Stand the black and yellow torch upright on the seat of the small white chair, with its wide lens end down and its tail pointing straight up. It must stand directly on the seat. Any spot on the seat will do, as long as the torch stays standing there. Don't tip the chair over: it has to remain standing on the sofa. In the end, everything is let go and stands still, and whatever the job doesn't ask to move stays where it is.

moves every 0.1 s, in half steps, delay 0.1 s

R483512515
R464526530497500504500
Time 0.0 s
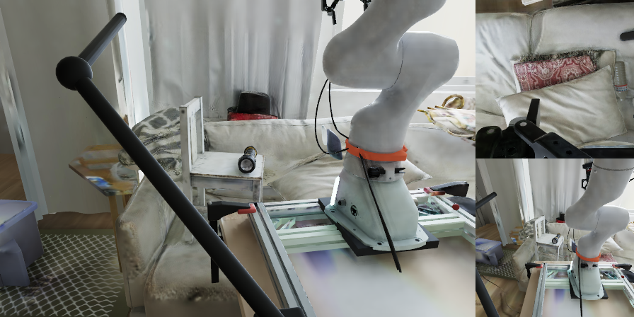C522 R583506525521597486403522505088e575438415

R430550556495502507500
R403570579494504511500
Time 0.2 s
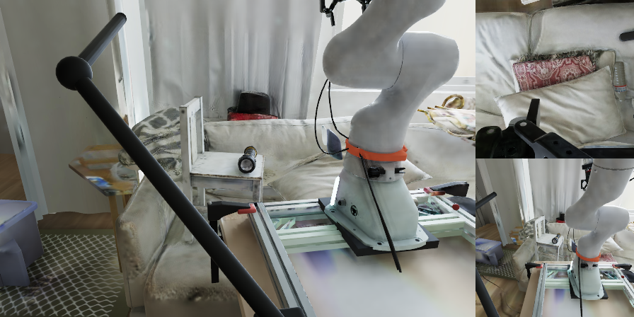C522 R581507526521597486402522504088e575438417

R386584594491504513500
R381592604489506516500
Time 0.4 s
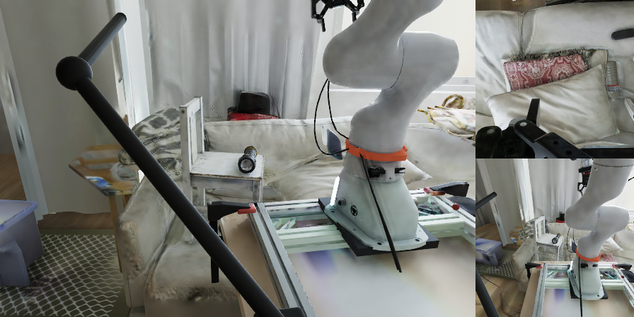C522 R575513530519597484402519504088e574438422

R381596604486506518500
R383598604484508519500
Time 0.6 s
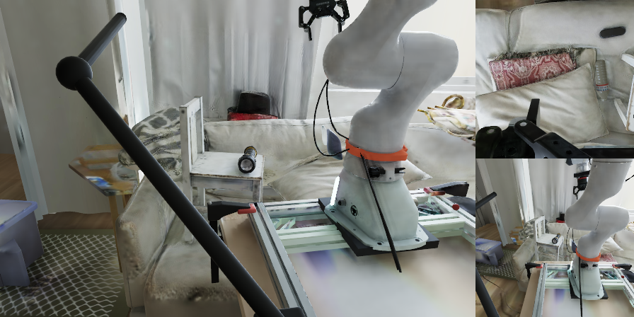C522 R566520537515597482401516503088e573438432

R387602603484508519500
R387604603484508521500
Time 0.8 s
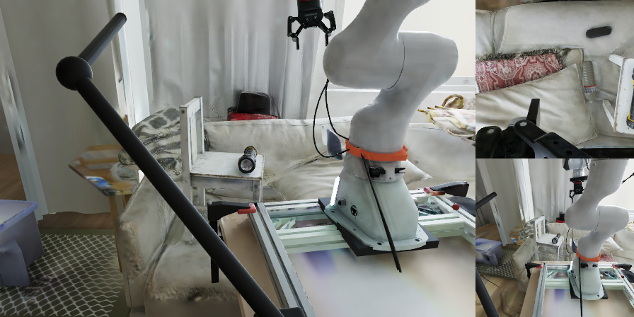C522 R558528543511597478401512504088e572440442

R390610599484508521500
R392612598483508523500
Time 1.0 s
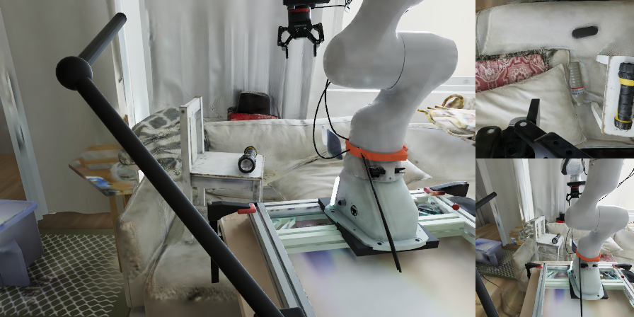C522 R550536550506596474400507504088e570443453

R395618594484508521500
R399622593486508522500
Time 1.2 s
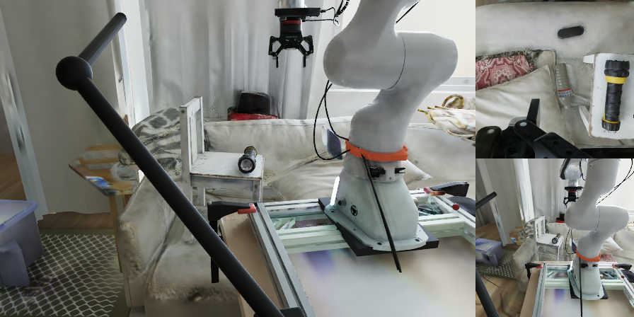C522 R543545555500595469400502505088e569447463

R402628587486508522500
R405632584486508522500
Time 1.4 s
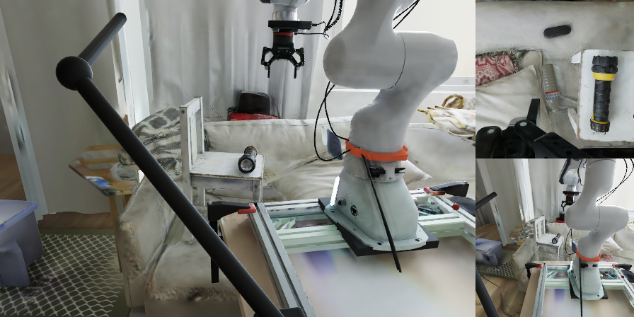C522 R536555561495594466400497506088e567454473

R412636579486506522500
R416640578486506520500
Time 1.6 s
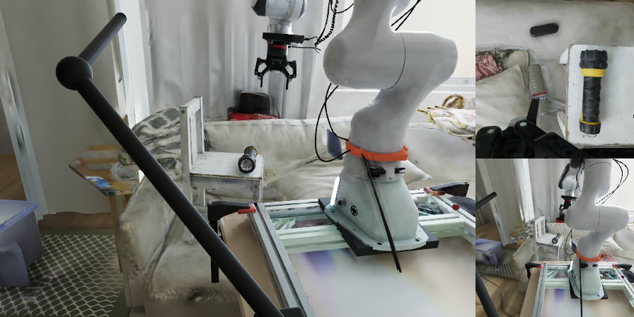C522 R530565565490592462401493508088e566461482

R423646573488506520500
R428652568490504519500
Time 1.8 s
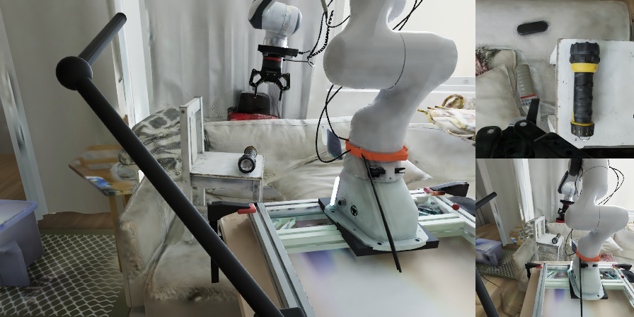C522 R525576569486590459401489509088e564470490

R438644559493504515500
R445634553495502513500
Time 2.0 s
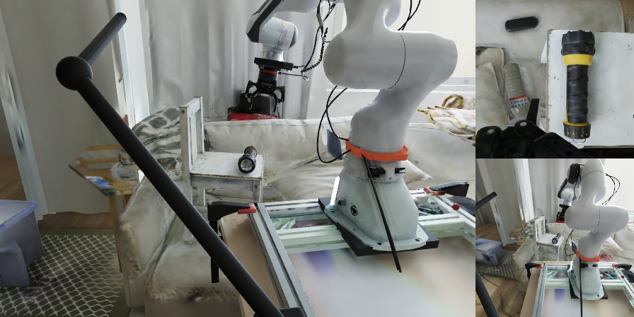C522 R521588573483588456402486511088e563480496

R457602545498502510500
R464576538500502508500
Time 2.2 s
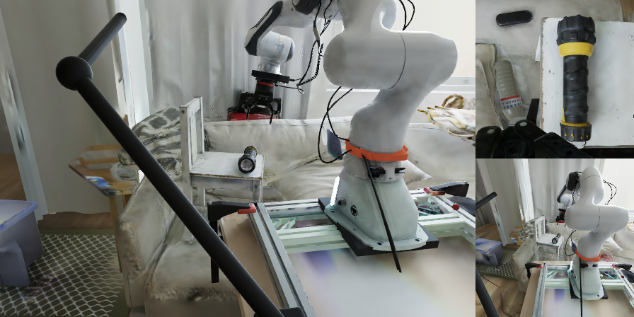C522 R518599575481587454402484512088e562490501

R474538532503502507500
R479512525503502507500
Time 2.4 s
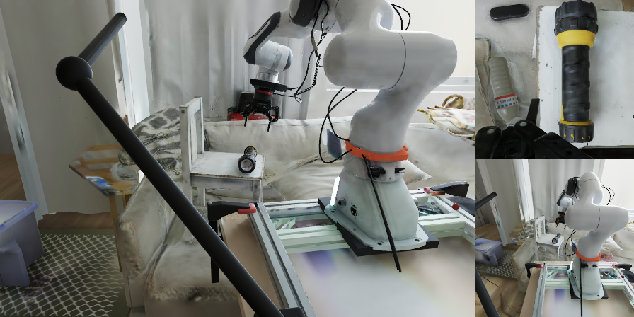C522 R517606577480586454402484512088e561497503

R484494519
R487488514
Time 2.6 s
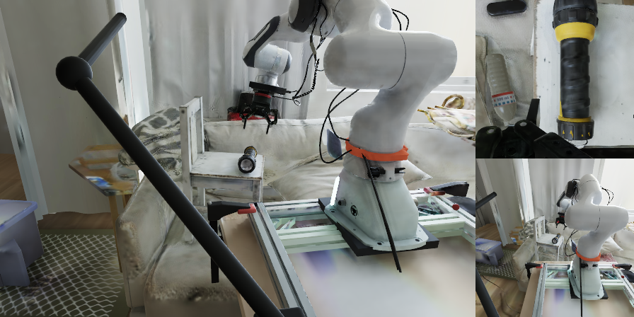C522 R516608578479587454402483512088e561499503

R488490508
R489492504
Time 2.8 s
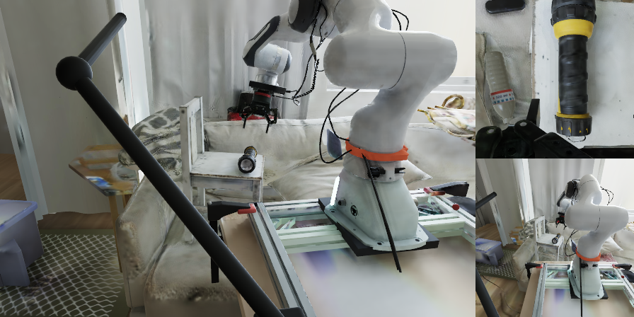C522 R516607579479587455402483512088e561499504

R489494502
R489494502
R489494502
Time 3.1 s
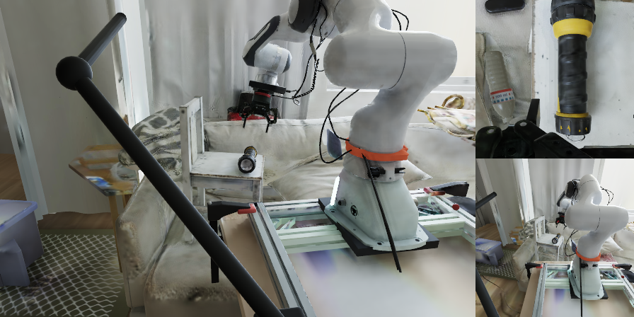C522 R515607579479587455402482512088e560499504

R491494502
R496496501
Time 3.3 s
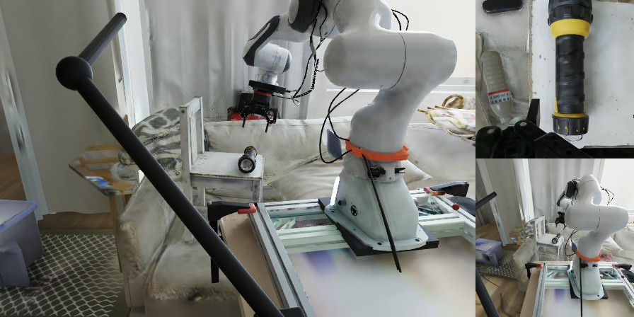C522 R515607579478587455403481513088e560499504

hold
hold
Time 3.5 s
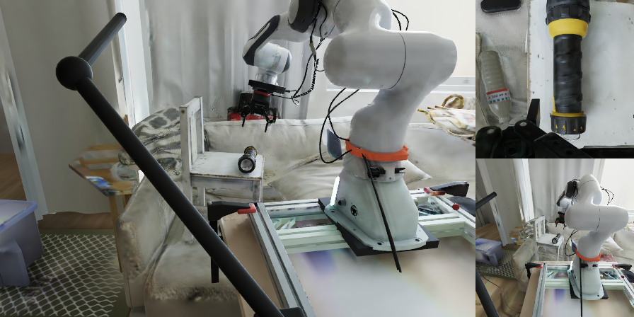C522 R514606579477587455403481513088e560499504

hold
R497516485
R493532470
R490556457
R488574447500502498500
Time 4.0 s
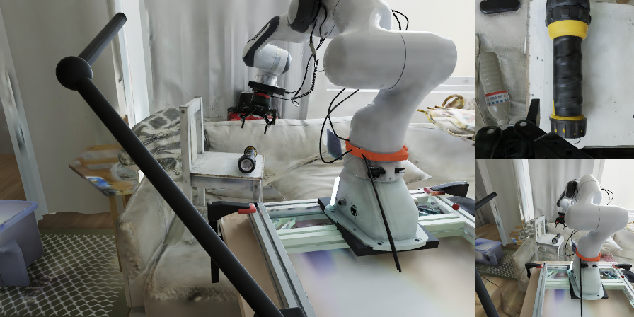C522 R514609578477586455403481513088e560500504

R486576442
R489572449
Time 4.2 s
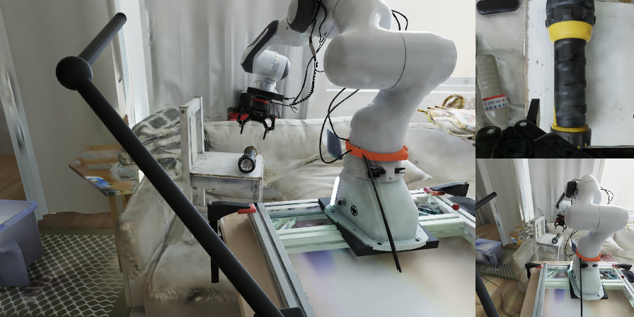C522 R513614575477586455403481513088e560500503

R492562458500504500500
R494550466
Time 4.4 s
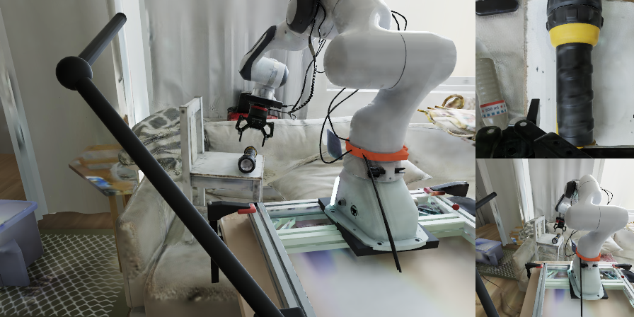C522 R511620571477586454403481513088e559500503

R497540475
R498532479
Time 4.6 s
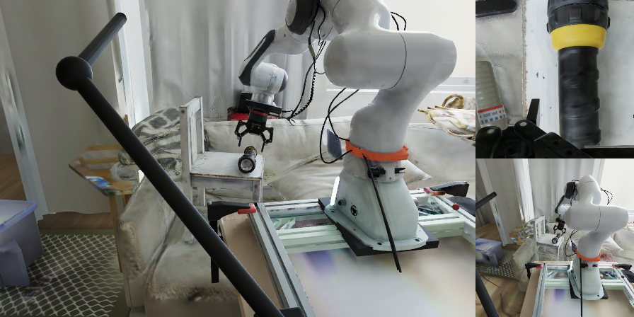C522 R511624569477586454403481514088e559501504

R497522483
R496518487
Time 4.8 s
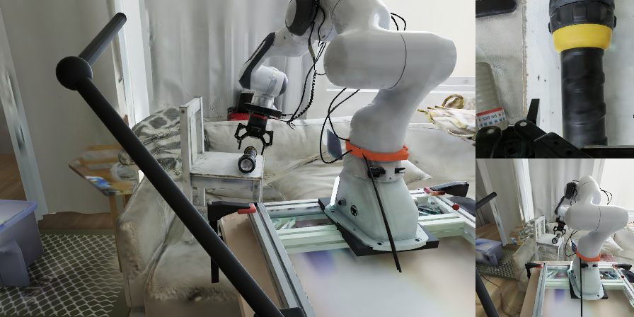C522 R511627568477586454403481515088e559502504

R496516489
R496518489
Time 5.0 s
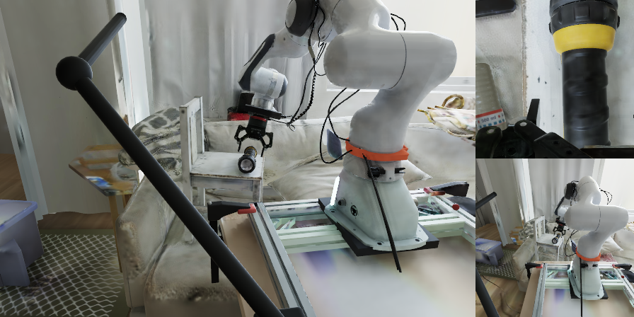C522 R510628567476586454403481515088e559502504

R496520489
R496520487
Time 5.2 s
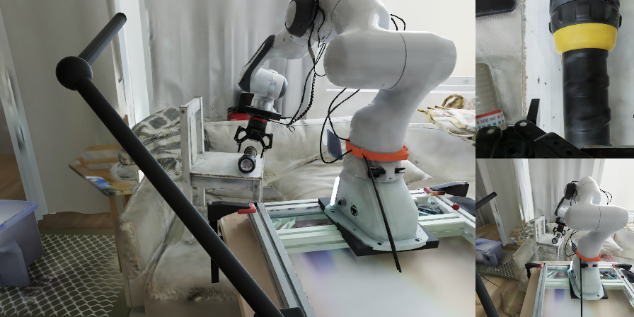C522 R510629566476586454403481515088e559503504

R498516489
R500510492502500500460
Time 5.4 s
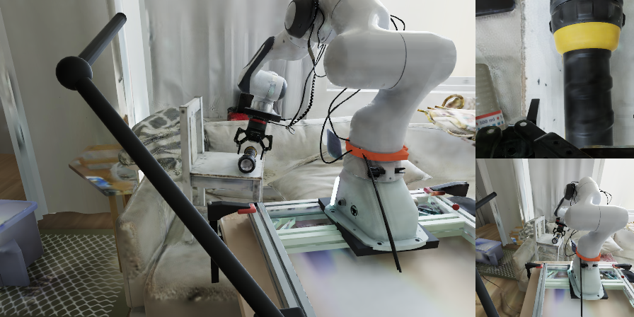C522 R510631566476586454403481515088e558503504

R499504494502500500460
R499500496504500501460
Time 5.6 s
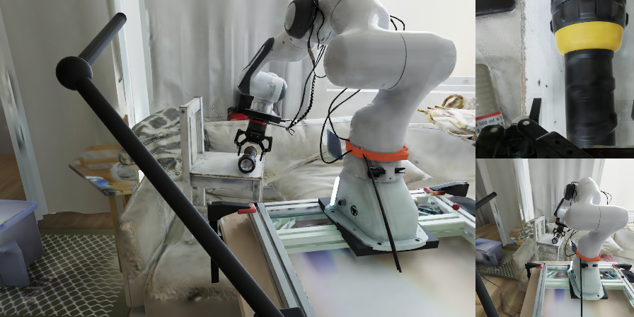C522 R510631566476586454403481515080e558504504

R499500496504500501460
R499500496502500500460
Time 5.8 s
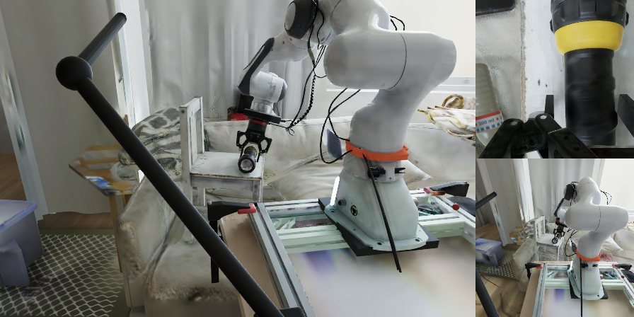C522 R510632566476586454403481515059e558504504

R501500494502500500460
R501500494502500498460
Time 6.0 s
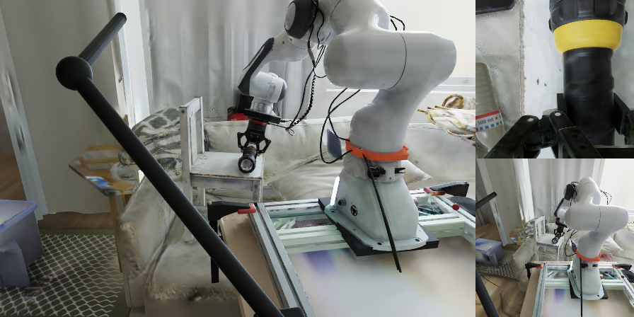C522 R510632566476586455403481515044e558504504

R501500494502500498460
R501500494502500498460
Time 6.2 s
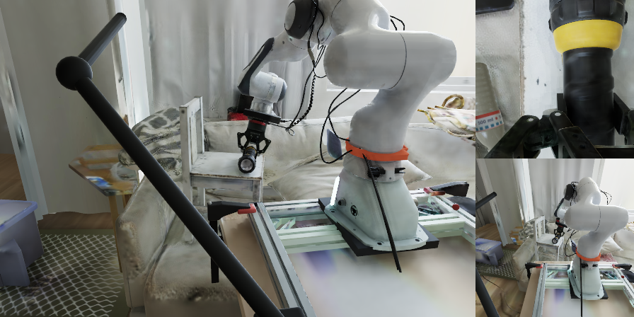C522 R510632566476586455403481515044e558504504

R501500494
R501500494
R501500494
R501500494
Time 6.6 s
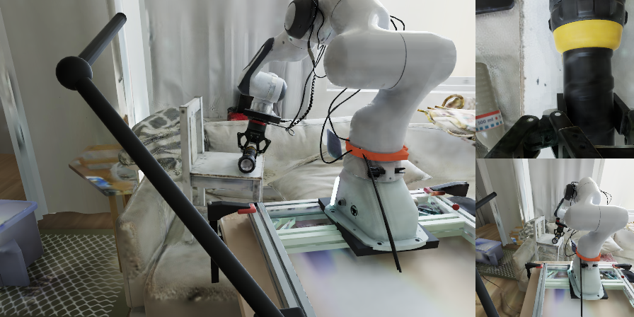C522 R510632566476586455403481515044e558504504

R501498494
R501498494
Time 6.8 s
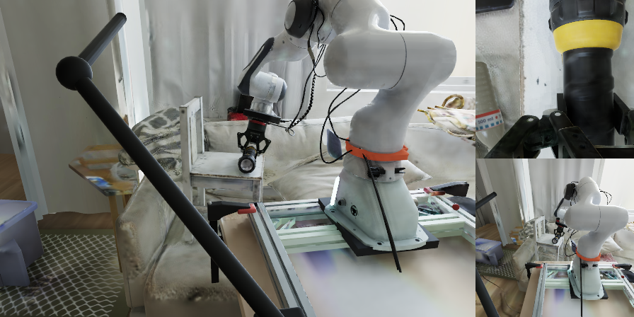C522 R510632566476586456403481515044e558503504

R501498492
R501498492
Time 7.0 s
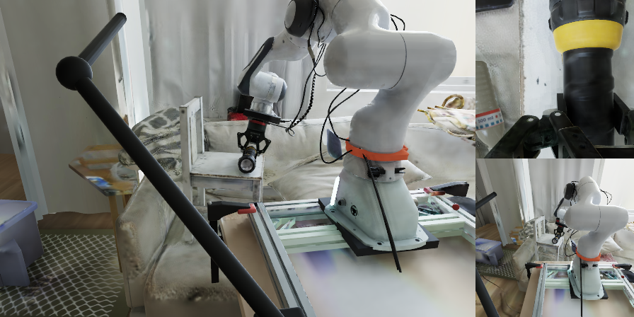C522 R510632566476587456403481515044e558502504

R501498492
R501498492
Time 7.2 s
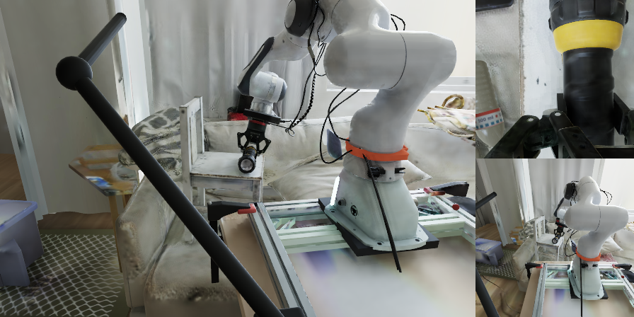C522 R510632566476587456403481515044e558502504

R501498492
R501498492
R501498494
R503498494
R503498494
R503498494
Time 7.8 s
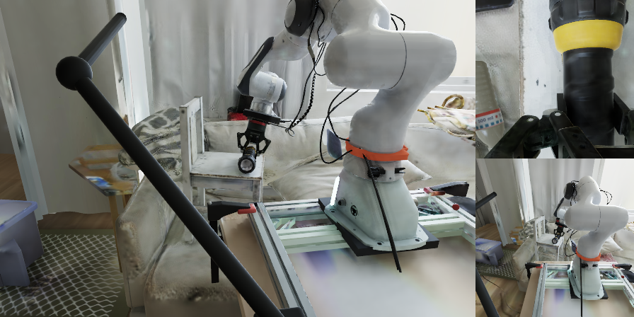C522 R509632566476587456403481515044e558502504

R503498496
R503498496
R503498496
R503498496
R503498496
R503498496
R503498496
R504476499
R504454499
R504436501
R505420507
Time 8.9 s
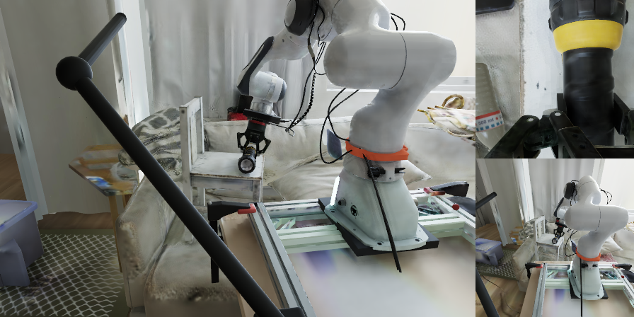C522 R510631565477587456403481514044e558501503

R504428511
R504442511
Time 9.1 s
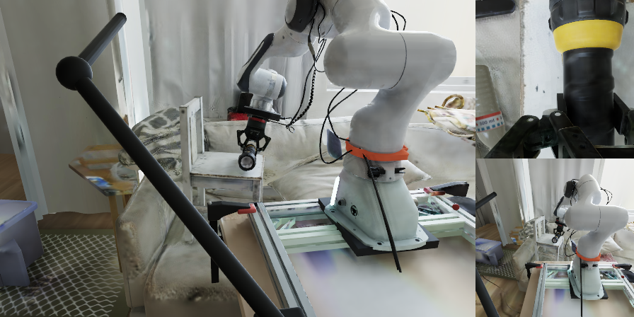C522 R509627564477586455403481514044e558499503

R504460509
R505472507
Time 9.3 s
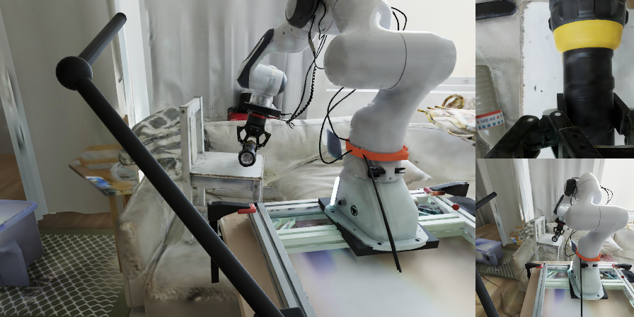C522 R509624565477587456403481513044e559497502

R505480507
R503486507
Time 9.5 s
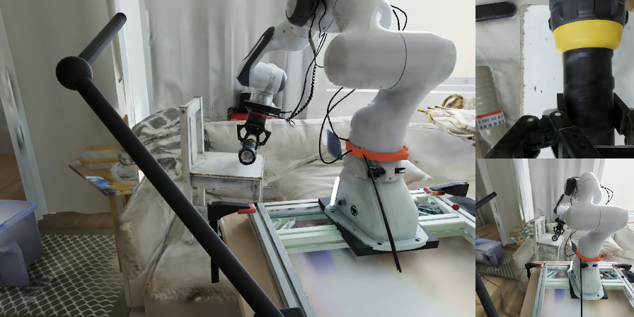C522 R510623565477587455403481513044e559496502

R503490507
R501492506
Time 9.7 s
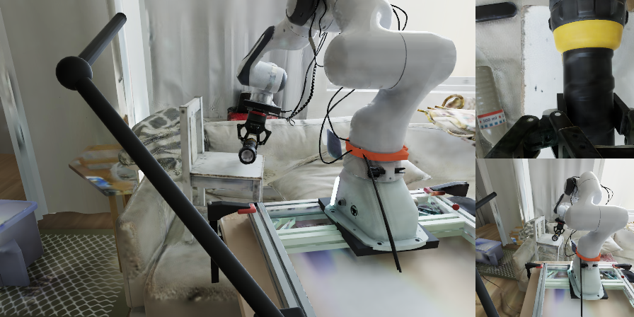C522 R510622565478587455403482514044e559495502

R501492506
R501492506
R500490508
R500490508
R500490508
R500490508
R500490508
R500492508
R499494506
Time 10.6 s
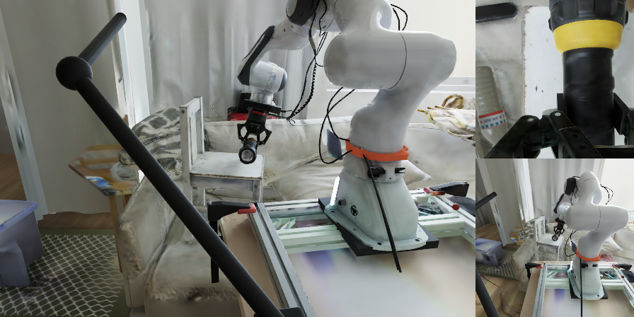C522 R510622565478587456403482514044e559495502

R499496504
R497498504
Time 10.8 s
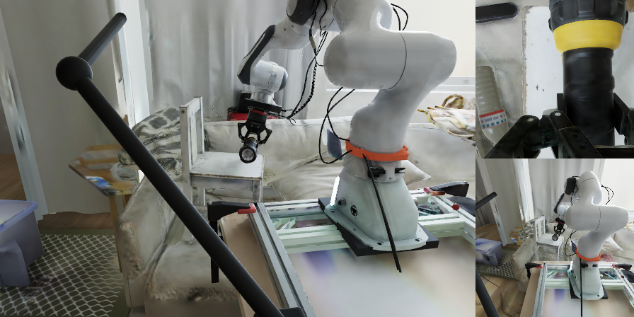C522 R511621565477587456403482514044e559495502

R495500503
R495500503
R495500503
R495500503
R495500503
R495500503
R495500503
R495500503
R491496504505496507490
R487492506510492512490
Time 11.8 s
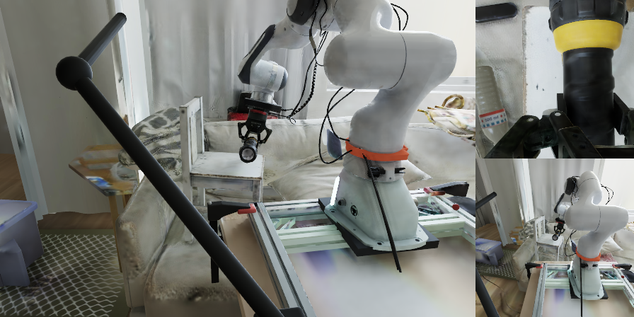C522 R510621566477587456403482514044e559495502

R478482510525482521490
R473474513537472529490
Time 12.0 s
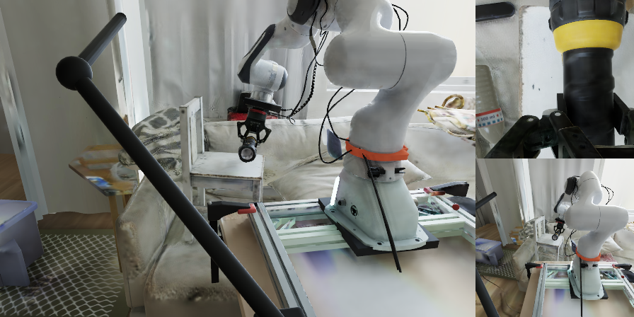C522 R509620566476587457403479512044e560494502

R474464507544466535490
R476456499548462538490
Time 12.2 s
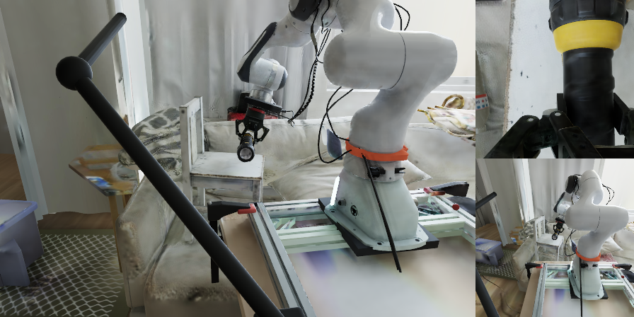C522 R506619569471588463404471504044e561492501

R482452497550462538490
R485452493552462538490
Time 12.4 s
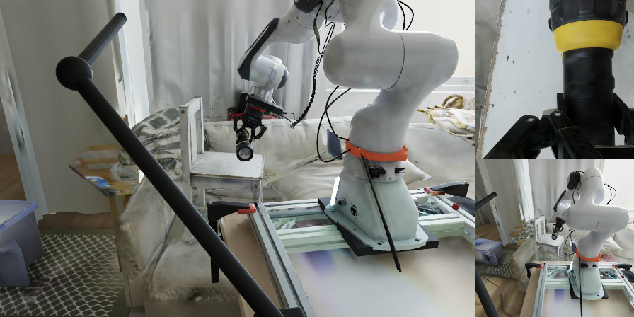C522 R503616570465589470408461492044e564488500

R489454492552462538490
R491456492552460536490
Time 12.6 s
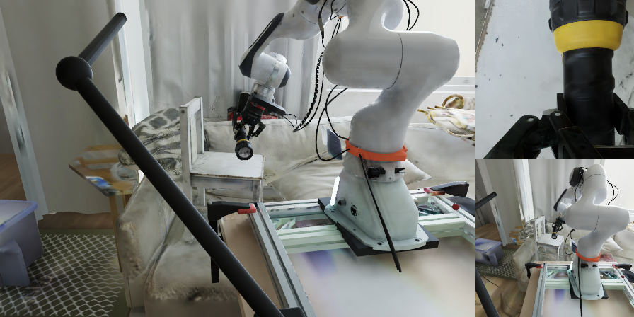C522 R501612571458588477414454479044e568484499

R495460493554460537490
R494462497554462537490
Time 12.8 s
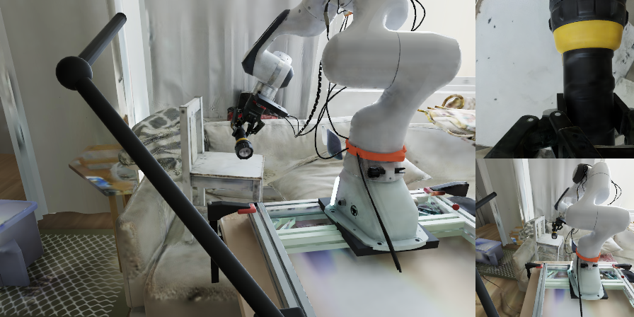C522 R499609571451586483422448465044e573481497

R496464497554462537490
R498466498554464537490
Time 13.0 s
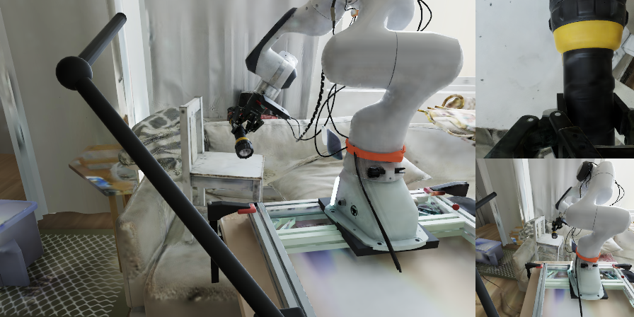C522 R498606571444582488431446451044e578480497

R498472502556464537490
R497478504556464539490
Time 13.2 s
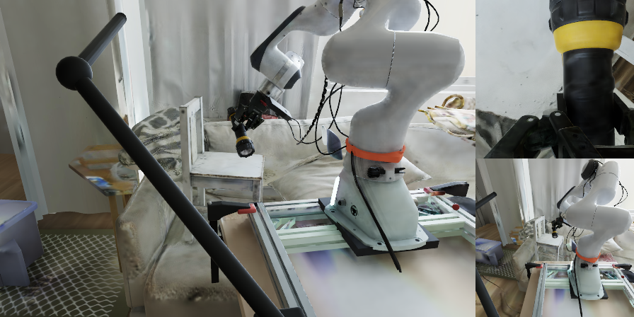C522 R498603570437578492442447439044e585479496

R495484507555466541490
R494488511555466543490
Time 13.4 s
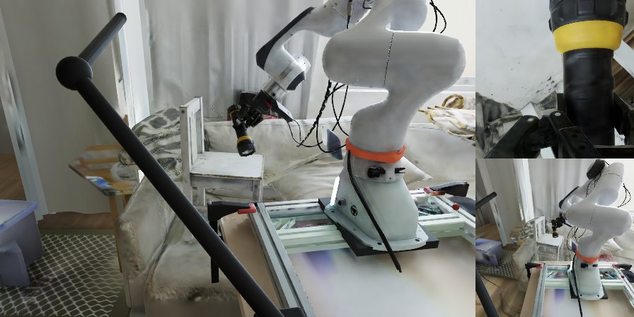C522 R498600569431572494453450427044e592481495

R491492515557468543490
R489494516557468543490
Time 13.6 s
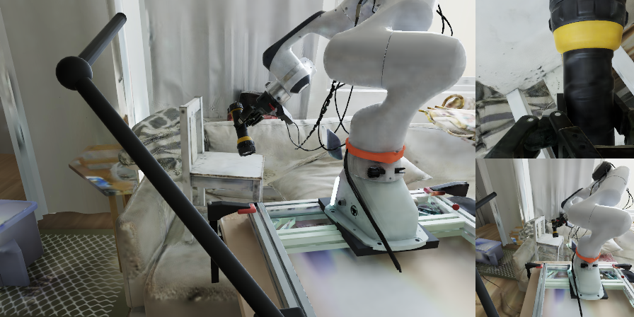C522 R499599569424565496466455418044e600486495

R489498516557468543490
R487500516557466543490
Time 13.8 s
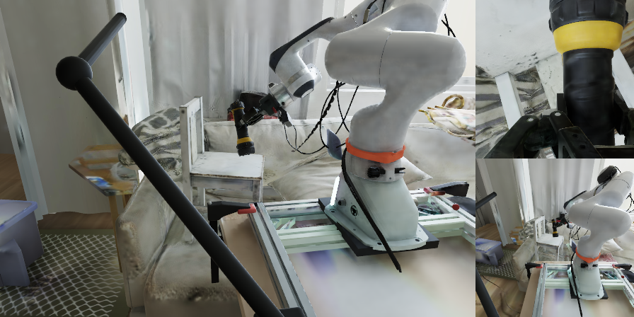C522 R499598568419558496477463410044e607492495

R487502516555466545490
R488504520551468544490
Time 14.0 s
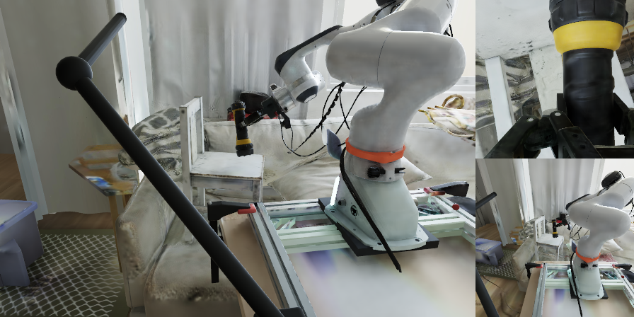C522 R498598568414551495489472405044e613499494

R488518522540478536490
R488532520531486528490
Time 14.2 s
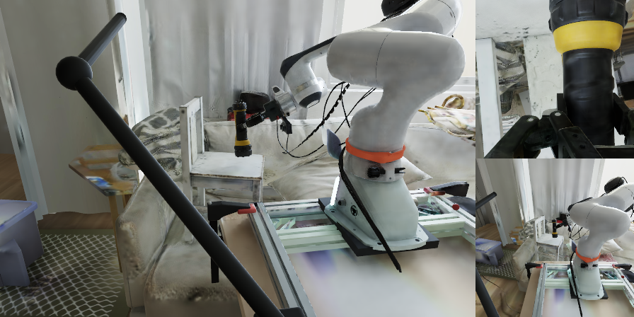C522 R498598567410543492500482402044e616506494

R486538518523492519490
R485538513516496511490
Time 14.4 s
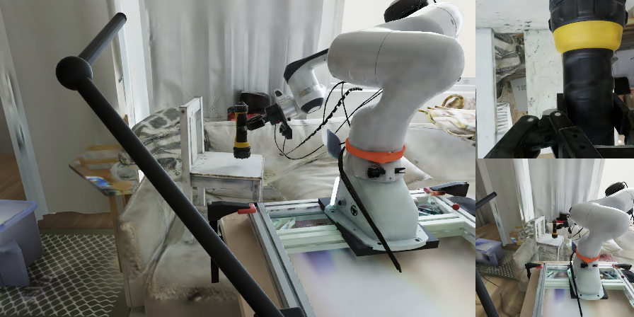C522 R498601568408538491504488401044e618512494

R488538512511498508490
R490538510509498504490
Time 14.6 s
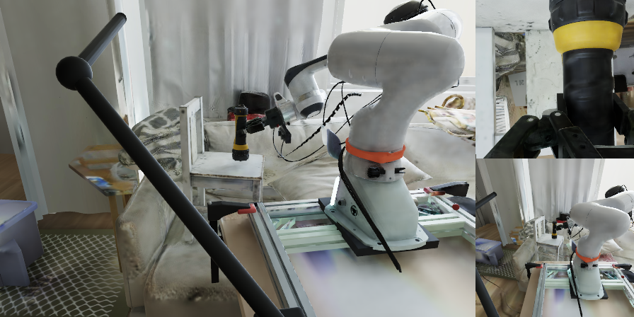C522 R498603568407536492505490401044e618516494

R492540509507498503490e486530510
R493544507508498501490
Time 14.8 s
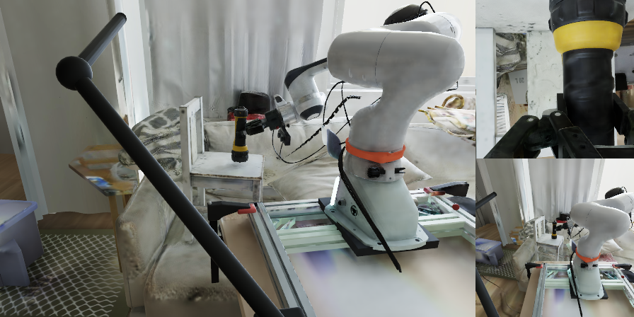C522 R498604569406535492505491401044e618518494

R493538507506498501490
R489528506
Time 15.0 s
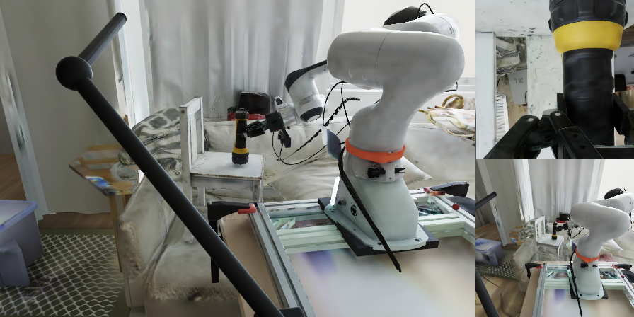C522 R498606569407535492506492401044e618519494

R488518508
R489516506
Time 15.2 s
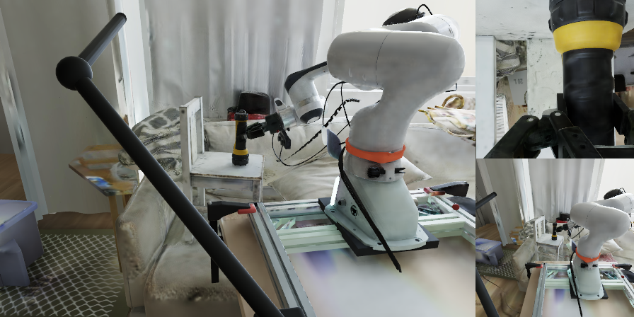C522 R498607569407535491506492401044e618520495

R491514506
R491514506
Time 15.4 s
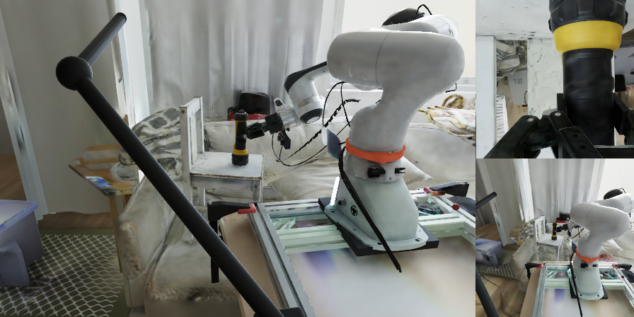C522 R498607569407535491506492401044e617520495

R491514506
R491514504
R491514504
R489514504
R491514504
R491514504
R491514504
R491510504506500501540
R491506506506500501540
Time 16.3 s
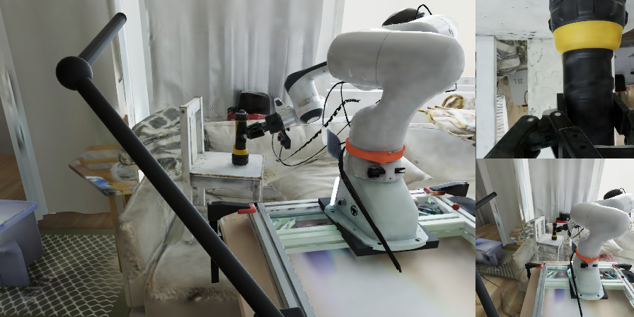C522 R498607569407535491506492401044e617520495

R491504506504500501540
R493504505504500499536
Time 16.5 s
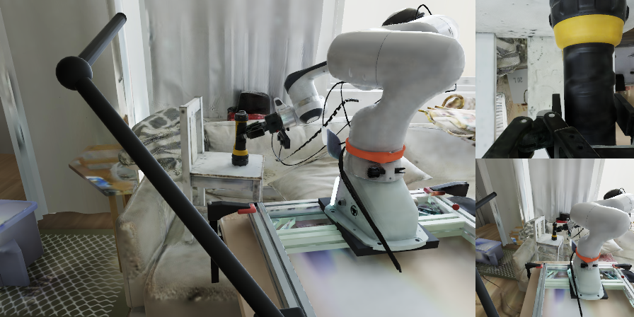C522 R497607569406534491506493400057e617520495

R515502505502500498526
R538498505502502498516
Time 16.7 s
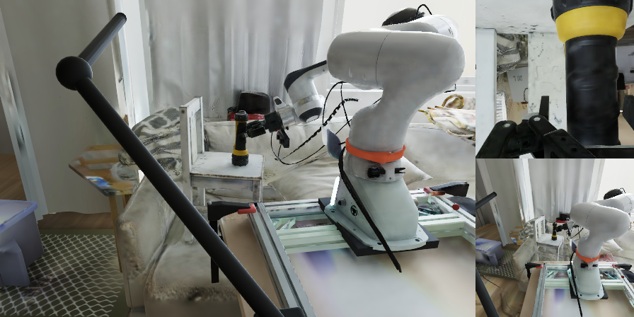C522 R497606569406533492506493400077e617520495

R580484507502502498507
R615468508e546444464
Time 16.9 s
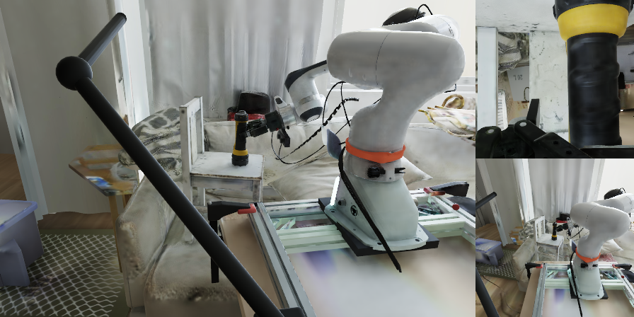C522 R499605570406533492506493400088e618519494

R633458505e553434457
R634454501503500494500
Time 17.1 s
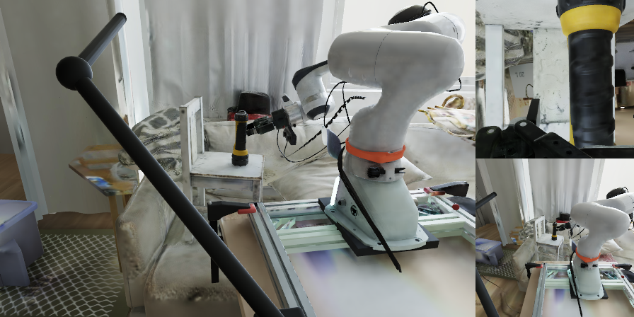C522 R506601572405531493505493400088e622517492

R605466493503498493500
R574478488501498492500
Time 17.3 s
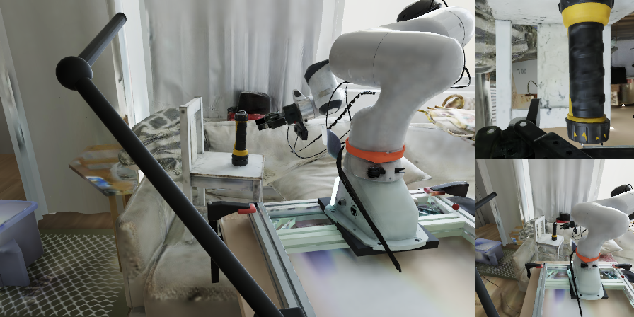C522 R517597573405531493505493400088e626513488

R536494484501498492500
R513506486501498492500
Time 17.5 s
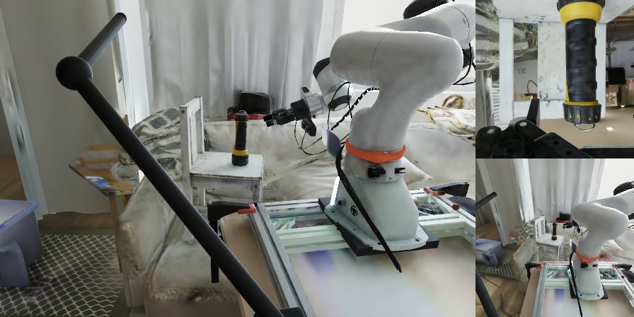C522 R523594574405531493505493400088e628510486

R501514486501498494500
R500516488501500494500
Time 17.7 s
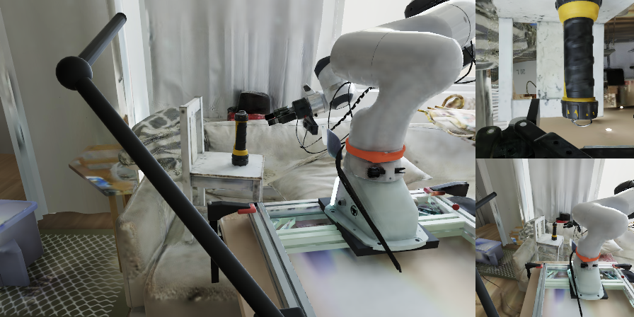C522 R523593573406532492506494400088e628509486

R502516490
R503516493501500494500
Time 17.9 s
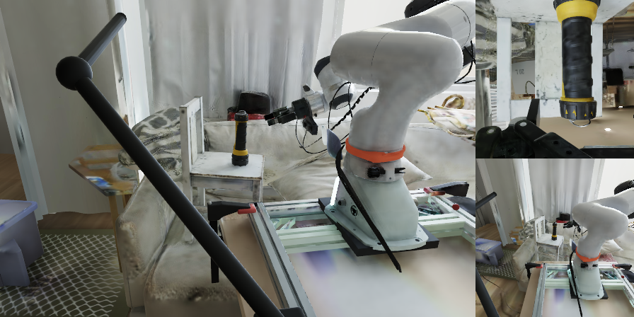C522 R523593573406532492506494400088e628509486

R505516495501500494500
R505516495501500494500
R505516495501500494500
R505516495501500494500
R505516495501500494500
R505516495501500494500
R505514495501500494500
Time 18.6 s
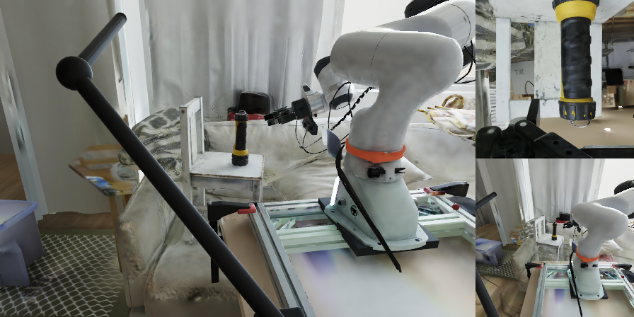C522 R523593572406532492506493400088e628509486

R502512498
R502508500
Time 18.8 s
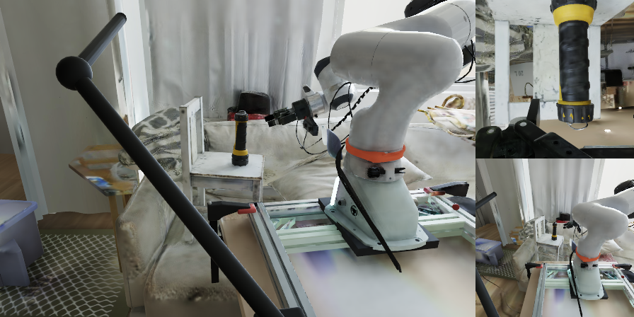C522 R524594572406533492507493400088e628508486

R500506502
R500506502
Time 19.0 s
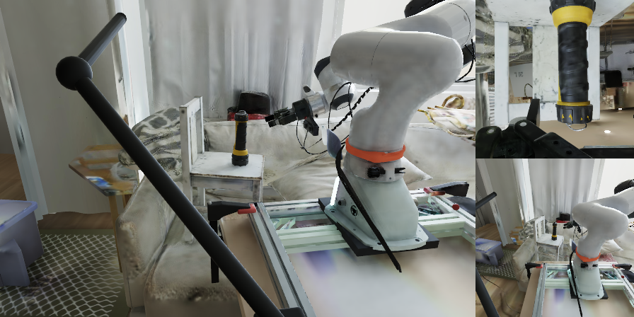C522 R524594571406533491507493400088e628508486

R497506504
R497508504
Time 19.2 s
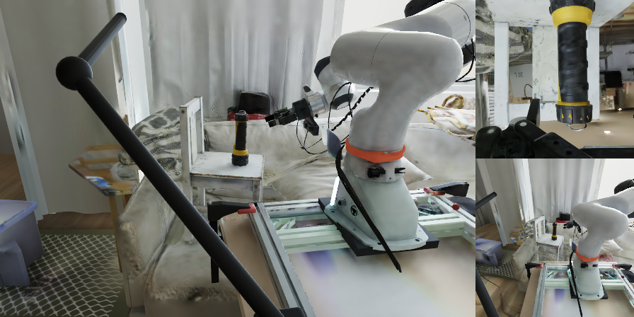C522 R524594571406534491507493400088e628508486

R497506504
R497506504
R499504504
R499504504
R499504504
R499504504
R499504504
R497504504
R498504502
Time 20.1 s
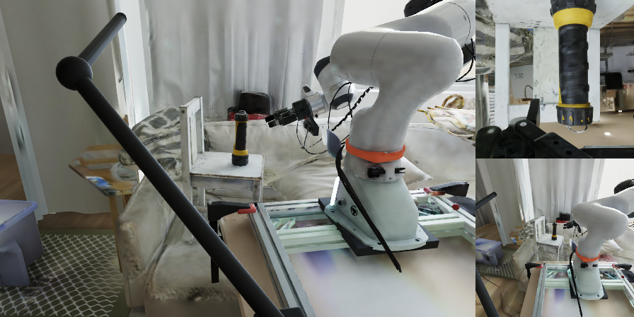C522 R524595572406534492506493400088e628508486

hold
hold
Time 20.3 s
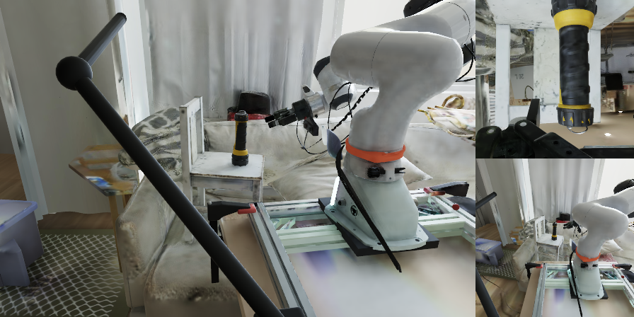C522 R524595572406534492506494400088e628508486

hold
hold
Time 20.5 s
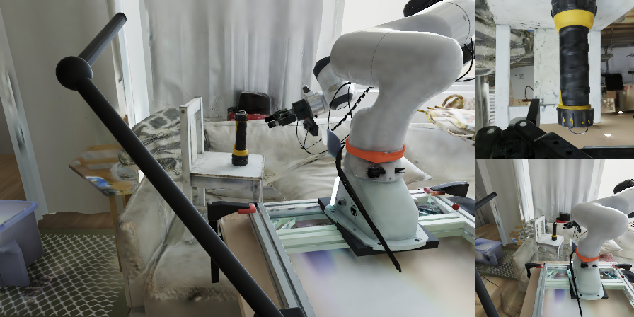C522 R524595572406534492506494400088e628508486

hold
hold
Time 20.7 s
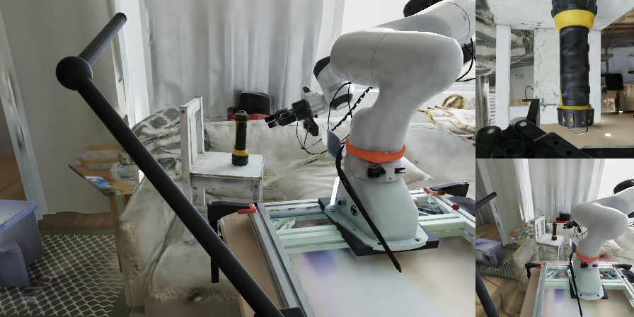C522 R524595572406534492506494400088e628508486

hold
hold
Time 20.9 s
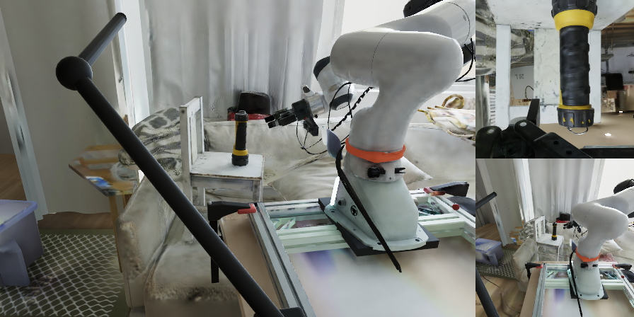C522 R524595572406534492506494400088e628508486

done
